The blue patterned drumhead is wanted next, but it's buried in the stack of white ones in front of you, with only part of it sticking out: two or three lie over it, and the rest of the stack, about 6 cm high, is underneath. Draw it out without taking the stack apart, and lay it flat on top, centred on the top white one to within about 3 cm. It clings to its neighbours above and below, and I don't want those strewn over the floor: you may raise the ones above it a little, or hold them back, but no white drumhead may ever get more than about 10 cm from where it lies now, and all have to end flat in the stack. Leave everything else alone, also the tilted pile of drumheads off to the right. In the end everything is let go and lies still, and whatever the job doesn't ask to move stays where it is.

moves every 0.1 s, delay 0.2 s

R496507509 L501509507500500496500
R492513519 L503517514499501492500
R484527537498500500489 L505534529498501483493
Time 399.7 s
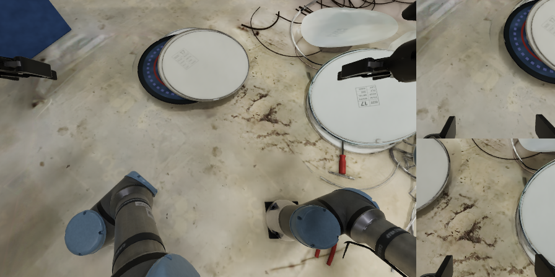C570 R597590327501588547600498501088 L398589323497588548600501503087

R477538552497500500489 L508548541498502477493
R471548566497500500481 L510562552497502470488
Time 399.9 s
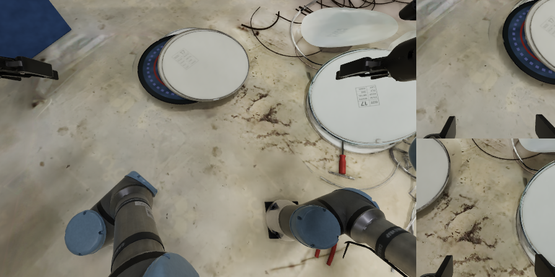C570 R596591329501588547600498501088 L399592325501588547600497503087

R466555576496500500481 L511572560496502465488
R463560582496500501477 L512578565496502462486
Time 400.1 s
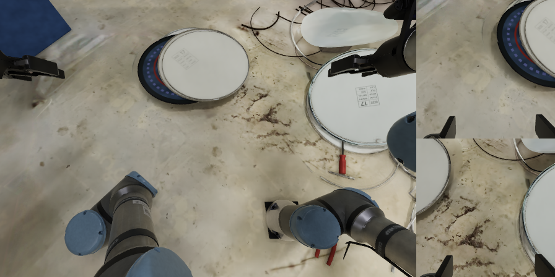C570 R594596336501589546600498501083 L400598330510588546599487502083

R462562585496500501483 L513581567496503461489
R461564587496499501478 L514583569496503460486
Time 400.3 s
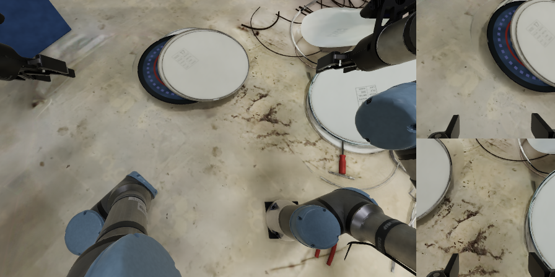C570 R590602346501590544600498501073 L401607337524586545596472502078

R461563588496499501483 L514583569496503460489
R460563588496499500478 L514583569496503459486
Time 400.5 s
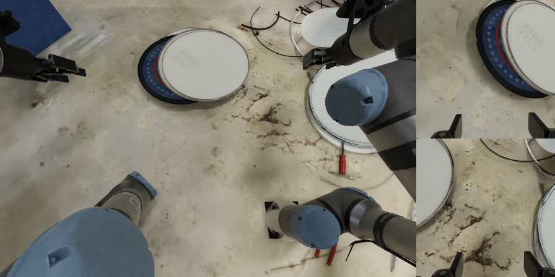C570 R585610356501590543600499501065 L402617346538582543590457501072

R460564588496500500483 L513583569496502459489
R460564588496500500479 L512582570496502460487
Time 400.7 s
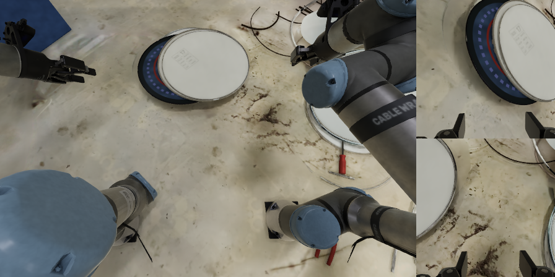C570 R581618366500591541600499502056 L404627354552575541582442501066

R460564588496500501484 L512582570496502460489
R460564588496500501478 L512583570496502460487
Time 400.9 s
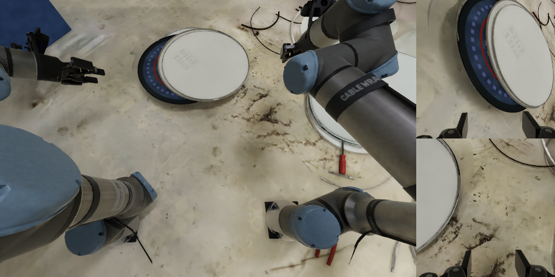C570 R576625377501592540600499502048 L406636362565565539571429501061

R460564588496500501483 L512583570496503459489
R460564589496500501479 L511578566496502462488
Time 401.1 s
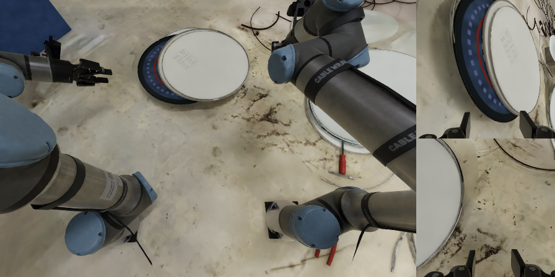C570 R571633388500593538600499502040 L407646370575554537558418502056

R460565589496500500483 L510574562496502464491
R460565589496499500479 L508561552496501471491
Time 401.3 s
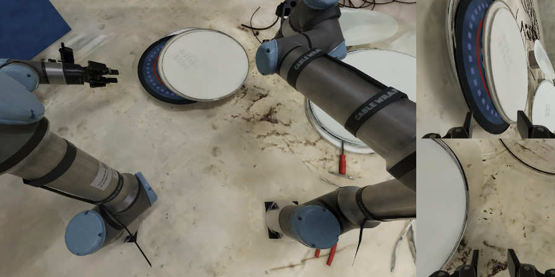C570 R567640398500593536600499502031 L409656379584541535543410503050

R461565588496499500484 L506550542497501476494
R463561583497499500481 L504534528498501484500
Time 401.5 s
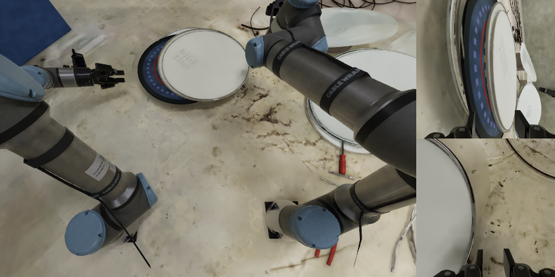C570 R562648409500594535600499502023 L410664386590529533530405504045

R465558579497500501485 L502521518499500490500
R470549565497500500486 L501512510499500495500
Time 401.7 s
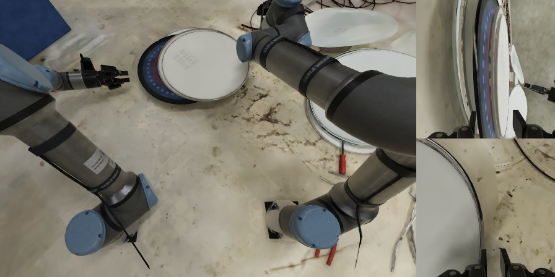C570 R558655420500594533600500502014 L411670391592521533521402505043

R475540553497500500490 L501506505
R483528535498500500493 L501503503
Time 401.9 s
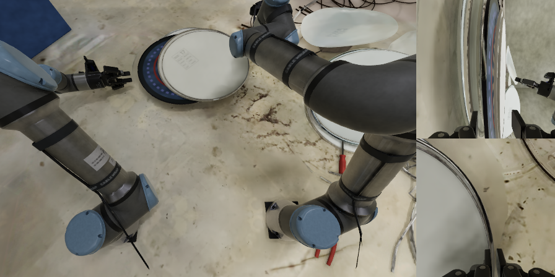C570 R554662429500595532600500502007 L411672392593518532517402506041

R489517521 L500502501
R494510511 L500501501
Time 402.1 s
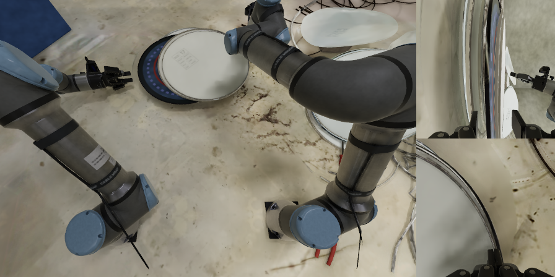C570 R551666435500595531600500502002 L411673393593518532517402506041

R497505505
R498503503
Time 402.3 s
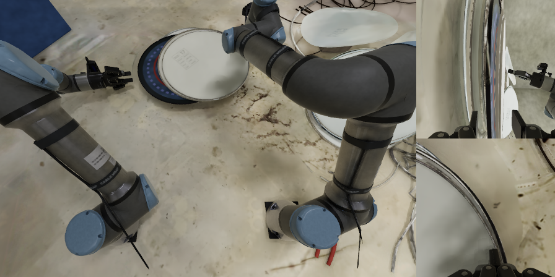C570 R550668437500595531600500502000 L411673393593517532516402506041

R499502501
hold
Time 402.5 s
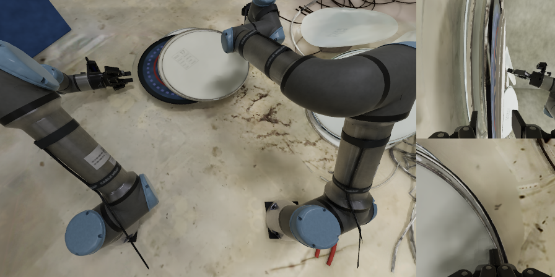C570 R550668438500595531600500502000 L411673393593517532516402506041

hold
hold
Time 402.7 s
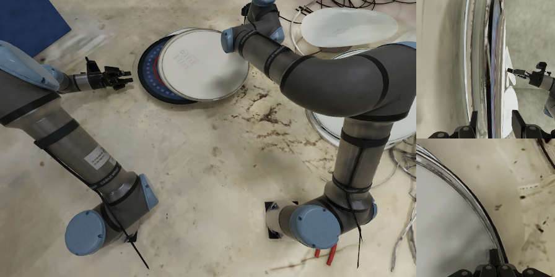C570 R550669438500595531600500502000 L411673393593517532516402506041

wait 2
R499503503 L508503503501500498500
R499506507 L517507507502500495500
R499510507 L525508510503500493492
R499512506 L531509513503500492492
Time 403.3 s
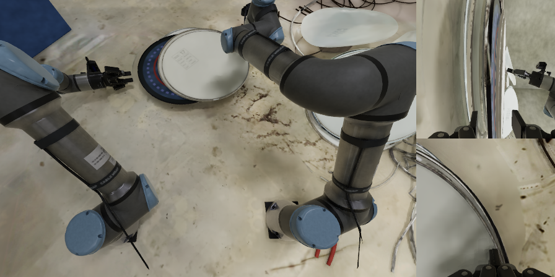C570 R550669438500595531600500502000 L412673393593517532516401506041

R500513504 L532507513503500492486
R501514503 L532506513502500493486
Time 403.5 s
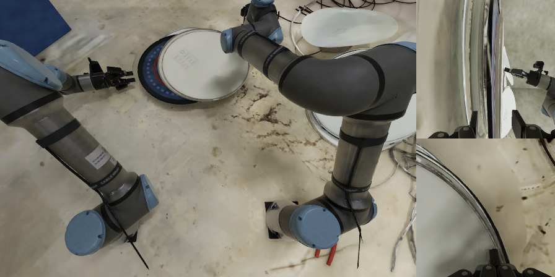C570 R549670439500595530600500502000 L415674395594513533513401504041

R501514502 L524504509502500495462
R501515501 L516503506501500497466
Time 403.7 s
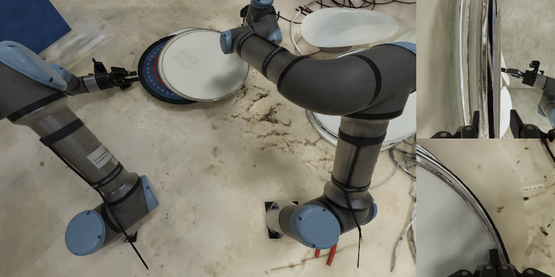C570 R549672439499595531600500502000 L419675396594510533509400503033

R502513500 L509502504501500498469
R501510499 L505501502500500499472
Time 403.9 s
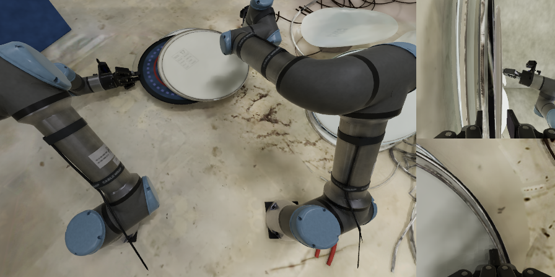C570 R549673440499595531600500502000 L422675397594508533507400503027

R501507499 L502501501500500499480
R501505499 L501501501500500500494
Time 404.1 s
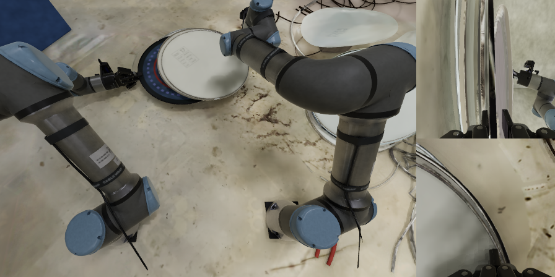C570 R549674440499595531600500502000 L423675398594507533507400502006

R502505499 L501501501500500500495
R502504499 L501501501500500500495
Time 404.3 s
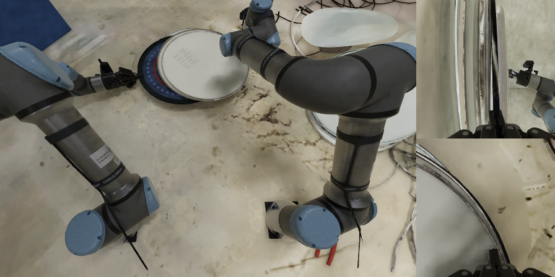C570 R549674440499595531600500502000 L423675398594507533507400502005

R502504499 L501501500500500500495
R501504499
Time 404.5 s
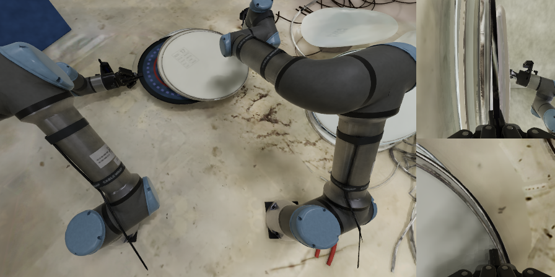C570 R549675440499595531600500502000 L423675398594507533507400502005

R501504499
R501505499
R501507499
R502508499
R502510499
R502509498
R501508498
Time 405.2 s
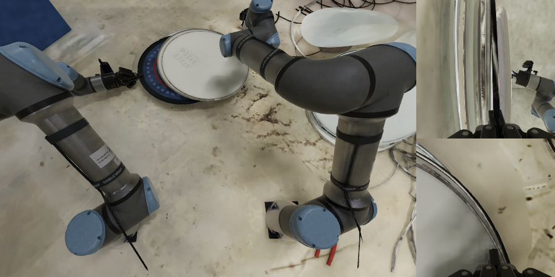C570 R549675440499595531600500502000 L423675398594507533507400502005

R501507498
R501506498
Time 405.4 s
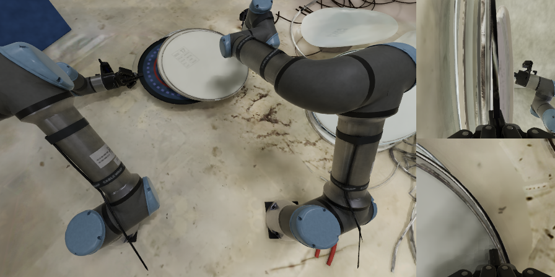C570 R549676440499595531600500502000 L423675398594507533507400502005

R501506498
R501505498
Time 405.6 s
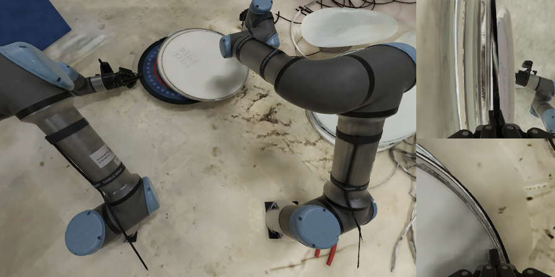C570 R549676440499595532600500502000 L423676398594507533507400502005

R501505498
R501505498
R501507498
R501508498
R501508498 L491499497500500499495
R501508498 L482498494501500497495
R502507498 L470497490501500496495
R502507497 L460496487502499495495
R502506497 L445495482502499496495
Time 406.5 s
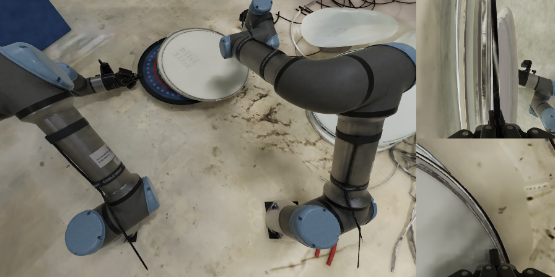C570 R549676440499595532600500502000 L421676397594506533505400502005

R502506497 L433494477501500496495
R501506497 L420493473501500497495
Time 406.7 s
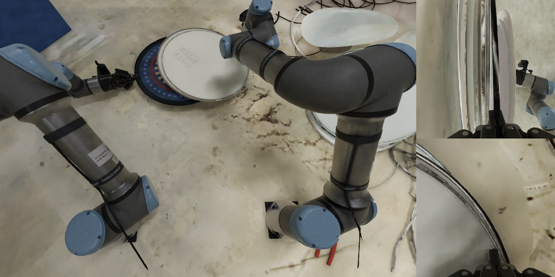C570 R549676440499595532600500502000 L416675395594503533503400501005

R501506497 L412492469
R501506497 L407492467501500498495
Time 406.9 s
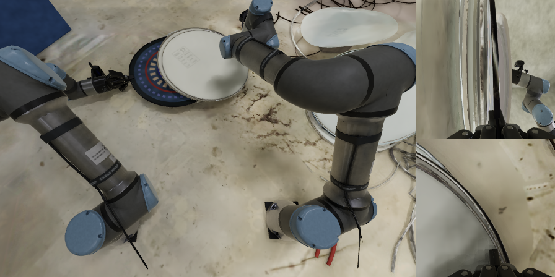C570 R549677440499595532600500502000 L408675392594502533502400501005

R501506497 L404492465
R501506497 L403492465501500498495
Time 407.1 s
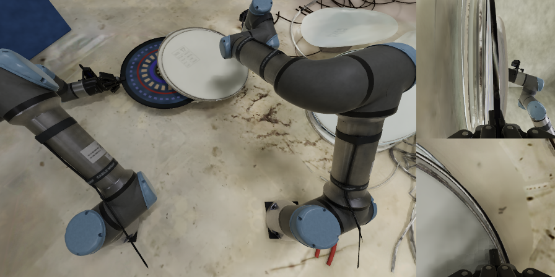C570 R549677440499595532600500502000 L397674389594501533501400501005

R501506497 L402492464
R501506497 L402492464501500498495
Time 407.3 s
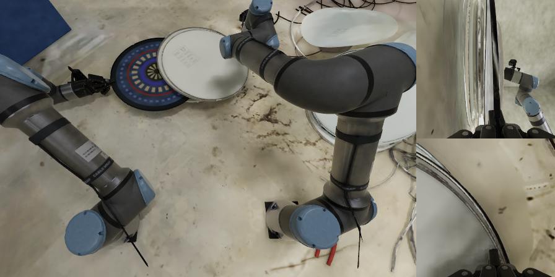C570 R549677440499595532600500502000 L386673385594500533500400500005

R501506497 L402492464
R501506497 L402492464501500498495
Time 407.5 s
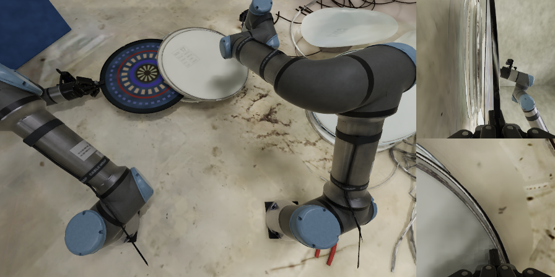C570 R549677440499595532600500502000 L374672381594499533499400500005

R501506497 L402492464
R501502497 L407487466501500498495
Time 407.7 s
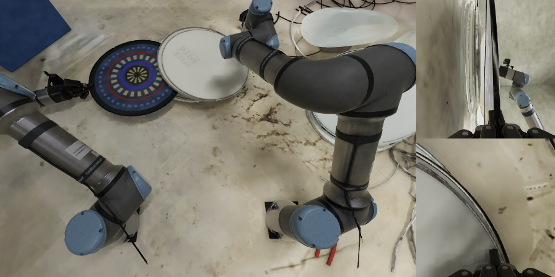C570 R549677440499595532600500502000 L363671377594499533499400500005

R501498497 L413482468
R501495497 L432476474501500498495
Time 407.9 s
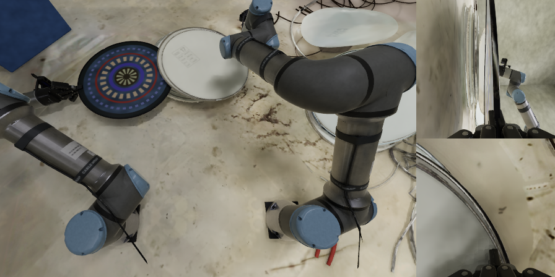C570 R549677440499595532600500502000 L351670373594498533498400499005

R501491497 L450471480
R501489498 L468476487
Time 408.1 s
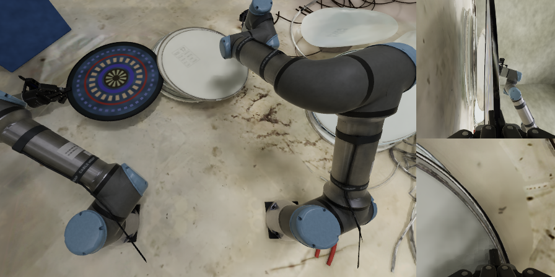C570 R549676440499595532600500502000 L341668369594497533497400499005

R501488498 L482482492
R502488499 L490489495
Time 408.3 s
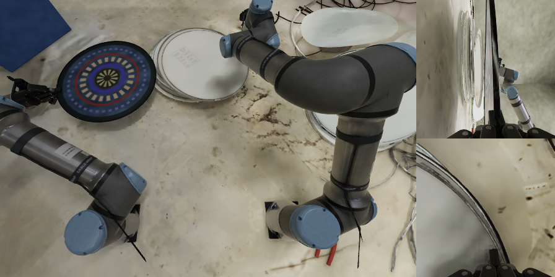C570 R549675440499595531600500502000 L336665367594496533496400499005

R502487499 L495494497
R502489499 L497497498
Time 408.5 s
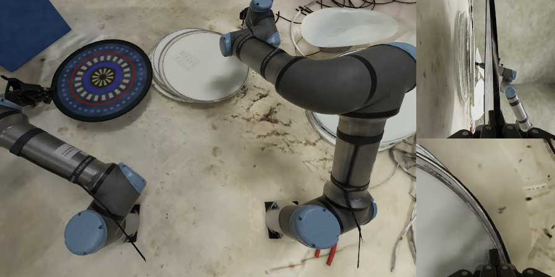C570 R549674440499595531600500502000 L334663367594496533496400499005

R501491500 L498498499
R501493501 L498499499
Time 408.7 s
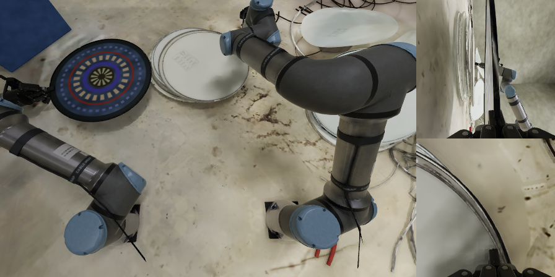C570 R549673439499595530600500502000 L334663366594496533496400499005

R501494501
R501495501
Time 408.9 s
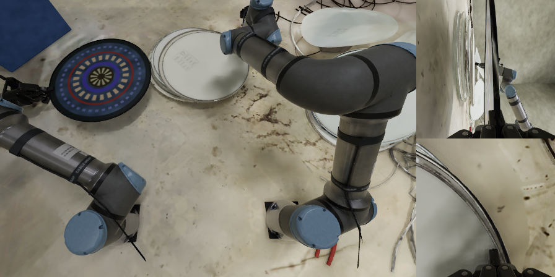C570 R549672439500595530600500502000 L333662366594496533496400498005

R501496501
R501496501
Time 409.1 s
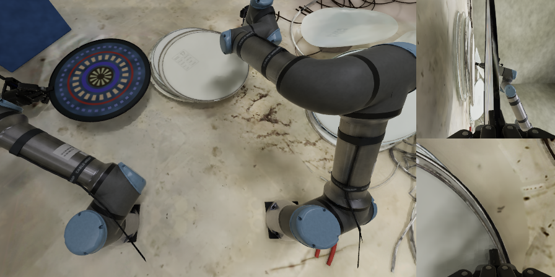C570 R549672439500595530600500502000 L333662366594496533496400498005

R501498500
hold
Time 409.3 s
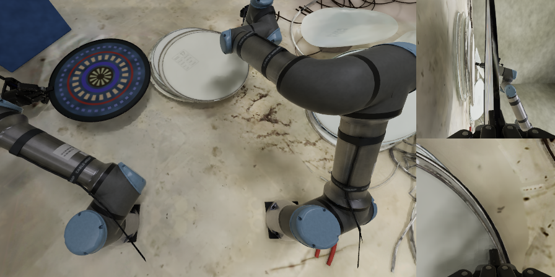C570 R549671439499595530600500502000 L333662366594496533496400498005

hold
hold
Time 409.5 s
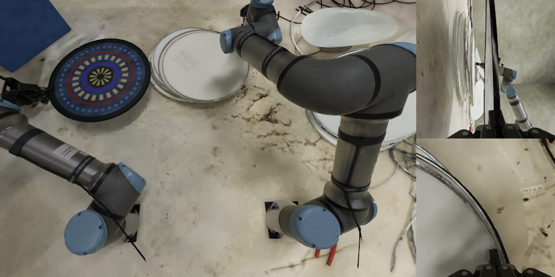C570 R549671440499595531600500502000 L333662366594496533496400498005

hold
hold
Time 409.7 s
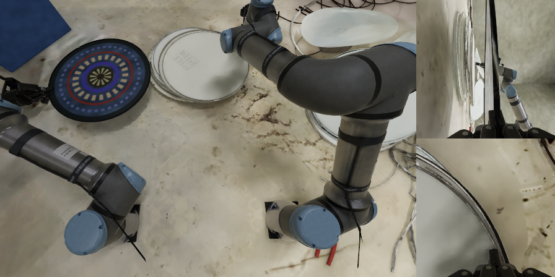C570 R549671439499595531600500502000 L333663366594496533496400498005

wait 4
R502488500 L511499506
R503475499 L522498511500501500495
R507456496500500500514 L543496521500503500495
R510438494 L560493530500504500495
R517428484500500500524 L577491538500506500495
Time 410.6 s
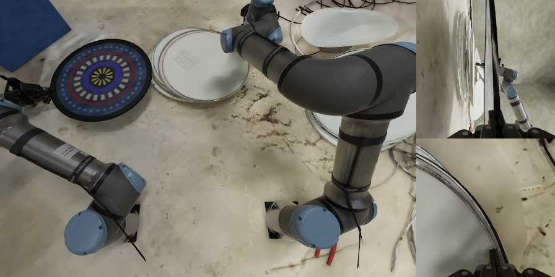C570 R550668439500595530600500502000 L336663368595495532496400499005

R523421475500500501524 L588491543500506500495
R530419464500500501540 L595490547500507501495
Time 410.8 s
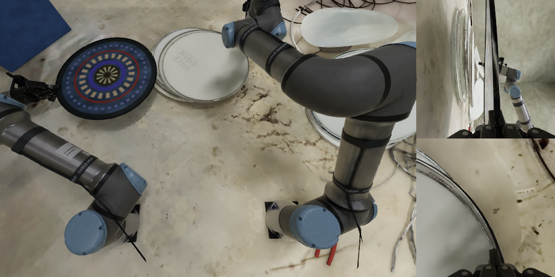C570 R551661438500595530600500502006 L344662372595495530495400499005

R535418455500500501538 L599490548500507501495
R537422451500500500540 L601490549500507501495
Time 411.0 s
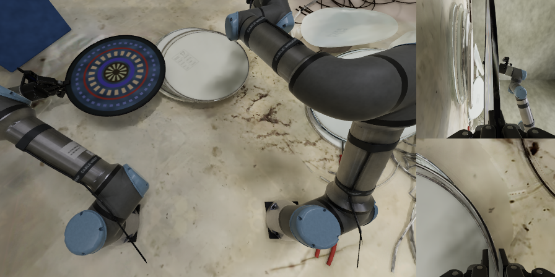C570 R554651435499595531600500502019 L355661377596495528495400499005

R538424450500500500540 L602490550500507501495
R533436456500500500540 L603490550501507501495
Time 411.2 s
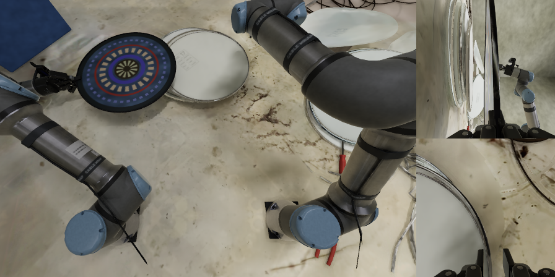C570 R558641430499595531600500502032 L367660383597496525496400500005

R527448463500500500539 L603490549501508501495
R518465475500500500532 L603491547501507501495
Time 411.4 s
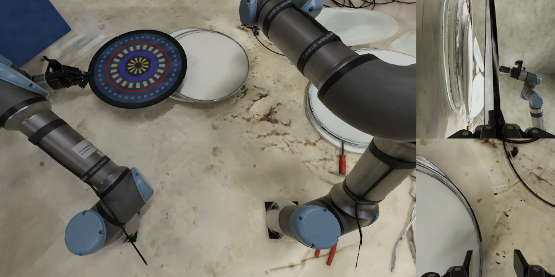C570 R563632424499595531600500502055 L379660389597496522496400500005

R511478484500500500526 L604492545500507501495
R506488491500500500520 L604493541500506502495
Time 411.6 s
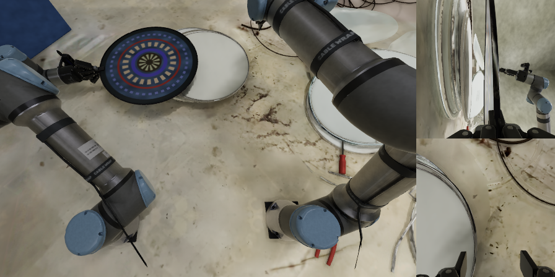C570 R566626420499595531600500502068 L392659395598496519496400500005

R503494495500500500509 L605495538500505502495
R502497498 L605497532500504503495
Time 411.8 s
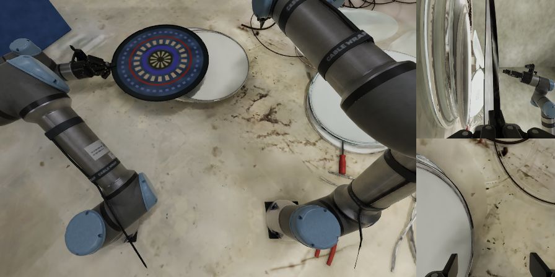C570 R567624418499595531600500502088 L404658400599496516496400500005

R501499499 L605500527500502504495
L602502521500501504495
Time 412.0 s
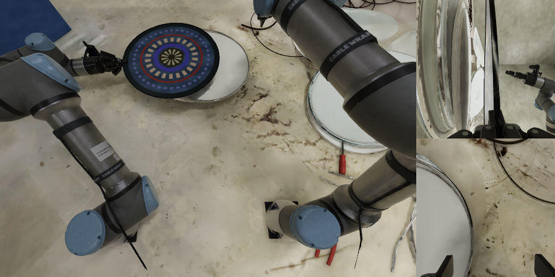C570 R567624418499595531600500502087 L417658405599497514497400500005

L598503517500501504495
L582502512500500504495
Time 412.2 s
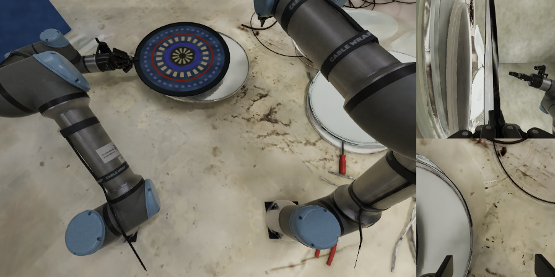C570 R567623418499595531600500502087 L429659408599499513499400500005

L567501509500500503495
L545502506500500504495
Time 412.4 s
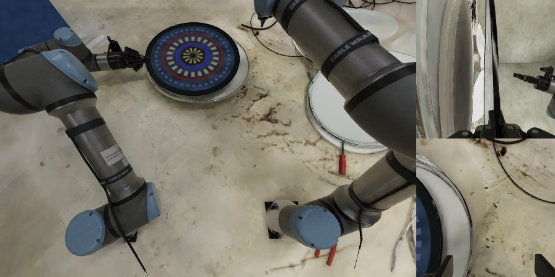C570 R567623418499595531600500502087 L441659409599501513501400501005

L527503504500500505495
L514504502500500507495
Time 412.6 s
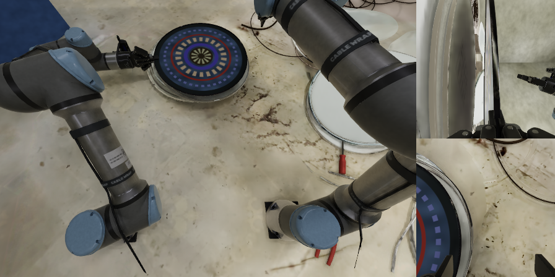C570 R567623418499595531600500502087 L448660410599502513502400501005

L506505501500500508495
L503503501500500506495
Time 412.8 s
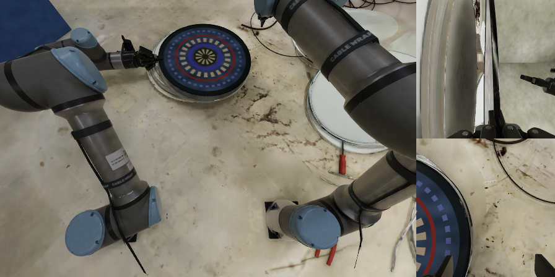C570 R567623418499595531600500502087 L451661411599504513504400501005

L501501501500500504495
hold
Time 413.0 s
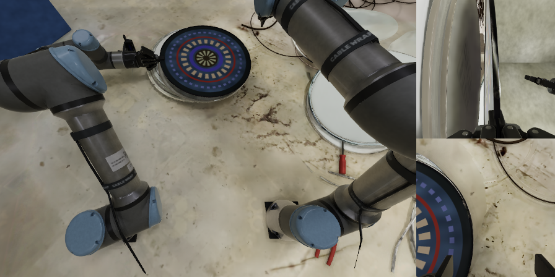C570 R567623418499595531600500502087 L452662411599507513507400501005

L500498500
L500497500
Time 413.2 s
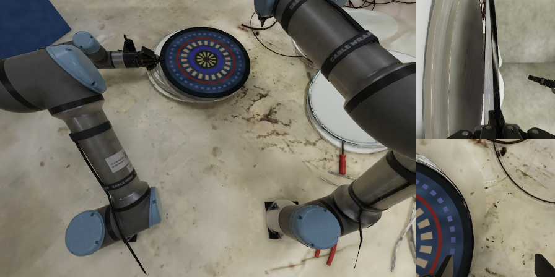C570 R567623418499595531600500502087 L452662411599509513509400502005

L500497500
L500497500
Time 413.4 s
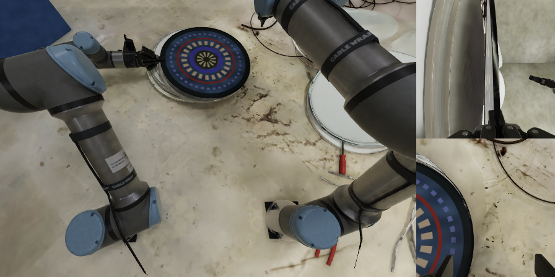C570 R567623418499595531600500502087 L452662411599509513509400502005

L500498500
hold
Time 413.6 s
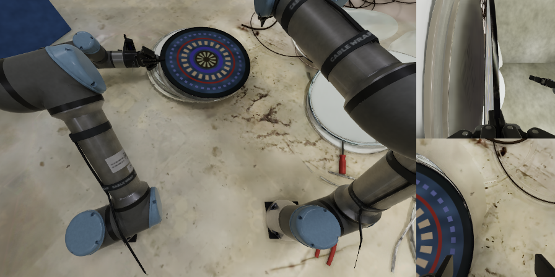C570 R567623418499595531600500502087 L452662411599509513509400501005

hold
L500503500499500504514
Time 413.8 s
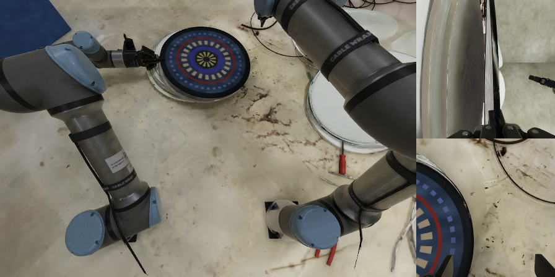C570 R567623418499595531600500502087 L452661411599509513509400501005

L500507500499500507507
L499511500498500512513
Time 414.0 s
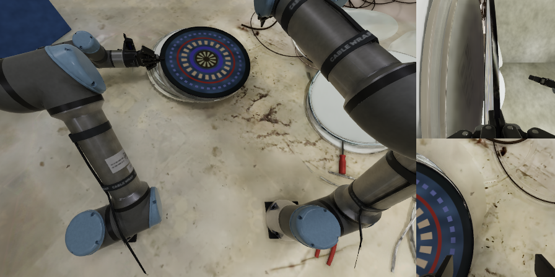C570 R567623418499595531600500502087 L452661411599510513509400501005

L498514500498500516513
L495516500497500519509
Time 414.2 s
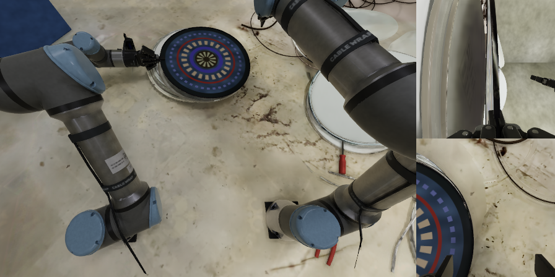C570 R567623418499595531600500502087 L452662411598513513513401502009

L492517499497500520500
L486516499497499518500
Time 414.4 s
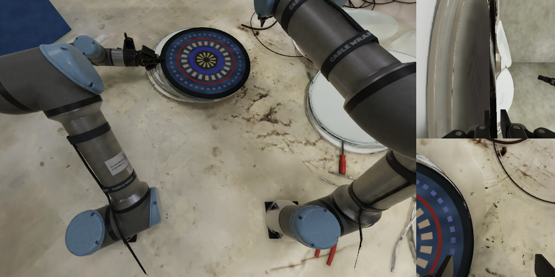C570 R567623418499595531600500502087 L452664411597520512520402502015

L481515498498499516500
L471511497499499511500
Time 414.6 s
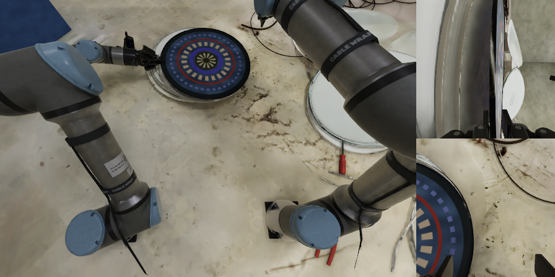C570 R567623418499595531600500502087 L451666410595528512528404504018

L463509496499499507500
L452493494499500505524
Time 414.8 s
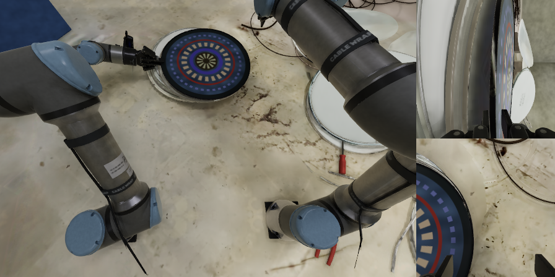C570 R567623418499595531600500502087 L449667410593534512534406504018

L443478493499500505524
L437461492499500506540
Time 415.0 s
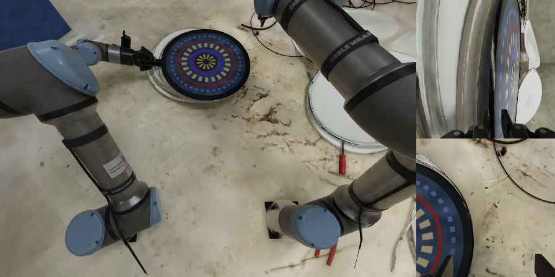C570 R567623418499595531600500502087 L444668410592537512536407505018

L434448491499500506540
L442450492499500506540
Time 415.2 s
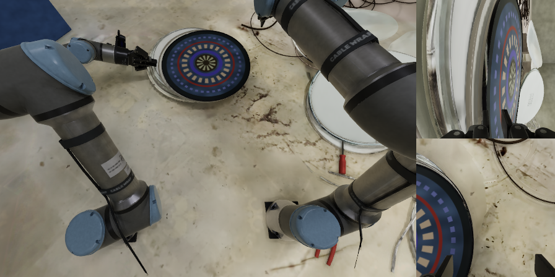C570 R567623418499595531600500502087 L437665409592539512538408505026

L450454493500500505540
L466468495500500503537
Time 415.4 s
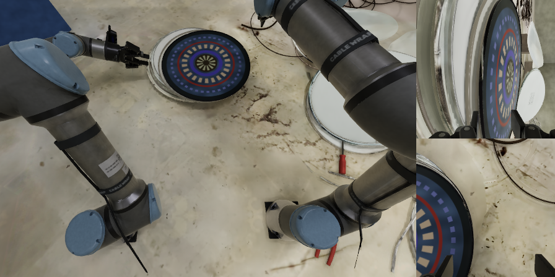C570 R567623418499595531600500502087 L429659408590541512541409506050

L478480497500500502529
L488489498500500501525
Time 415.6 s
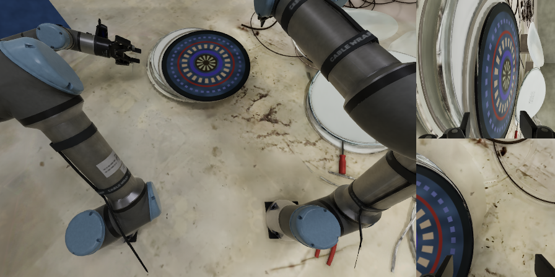C570 R567623418499595531600500502087 L424654407590543511542410506062

L493495499500500501514
L496498500
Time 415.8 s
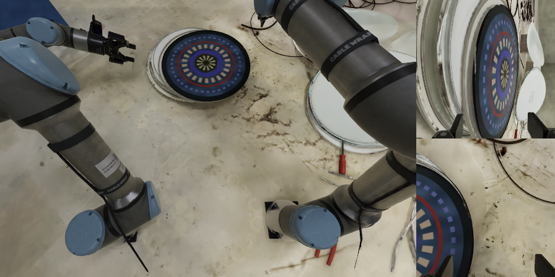C570 R567623418499595531600500502087 L422651407589543511543410506084

L498499500
hold
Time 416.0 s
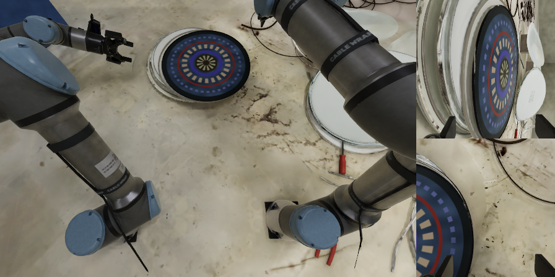C570 R567623418499595531600500502087 L421651407589544511543410506087

hold
hold
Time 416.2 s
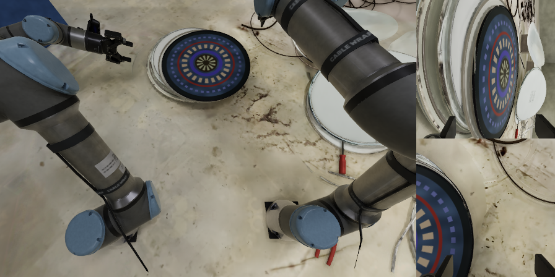C570 R567623418499595531600500502087 L421651407589544511544410505087

hold
hold
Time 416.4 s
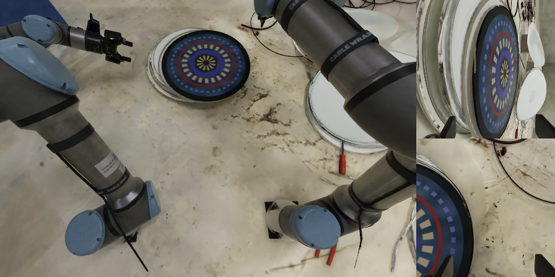C570 R567623418499595531600500502087 L421651407589544511544410506087

hold
hold
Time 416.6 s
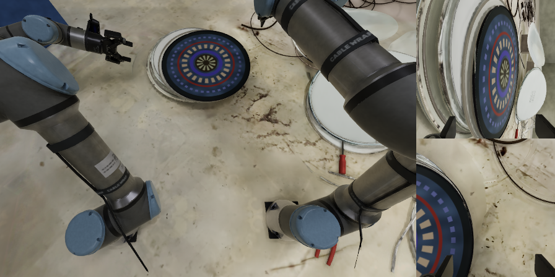C570 R567623418499595531600500502087 L421651407589544511544410506087

hold
hold
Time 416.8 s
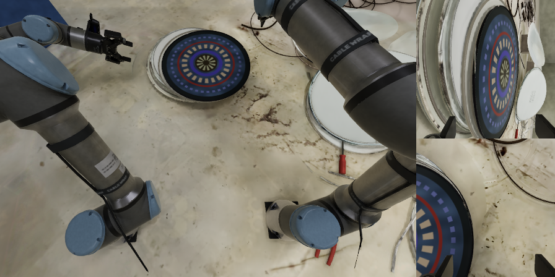C570 R567623418499595531600500502087 L421651407589544512544410506087

hold
hold
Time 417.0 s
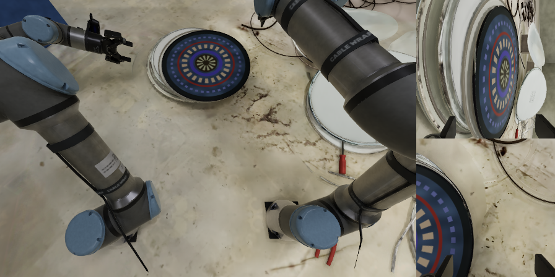C570 R567623418499595531600500502087 L421651407589544512544410506087

hold
hold
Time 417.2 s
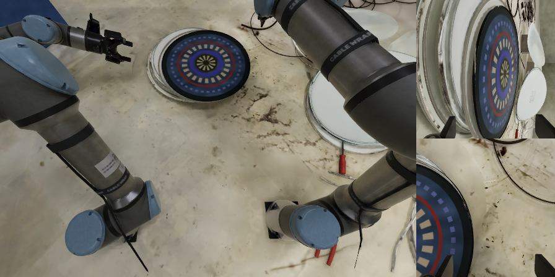C570 R567623418499595531600500502087 L421651407589544512544410506087

hold
hold
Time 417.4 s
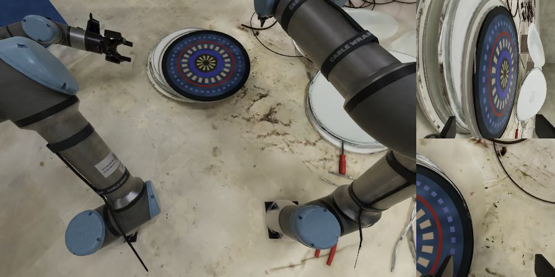C570 R567623418499595531600500502087 L421651407589544512544410506087

done
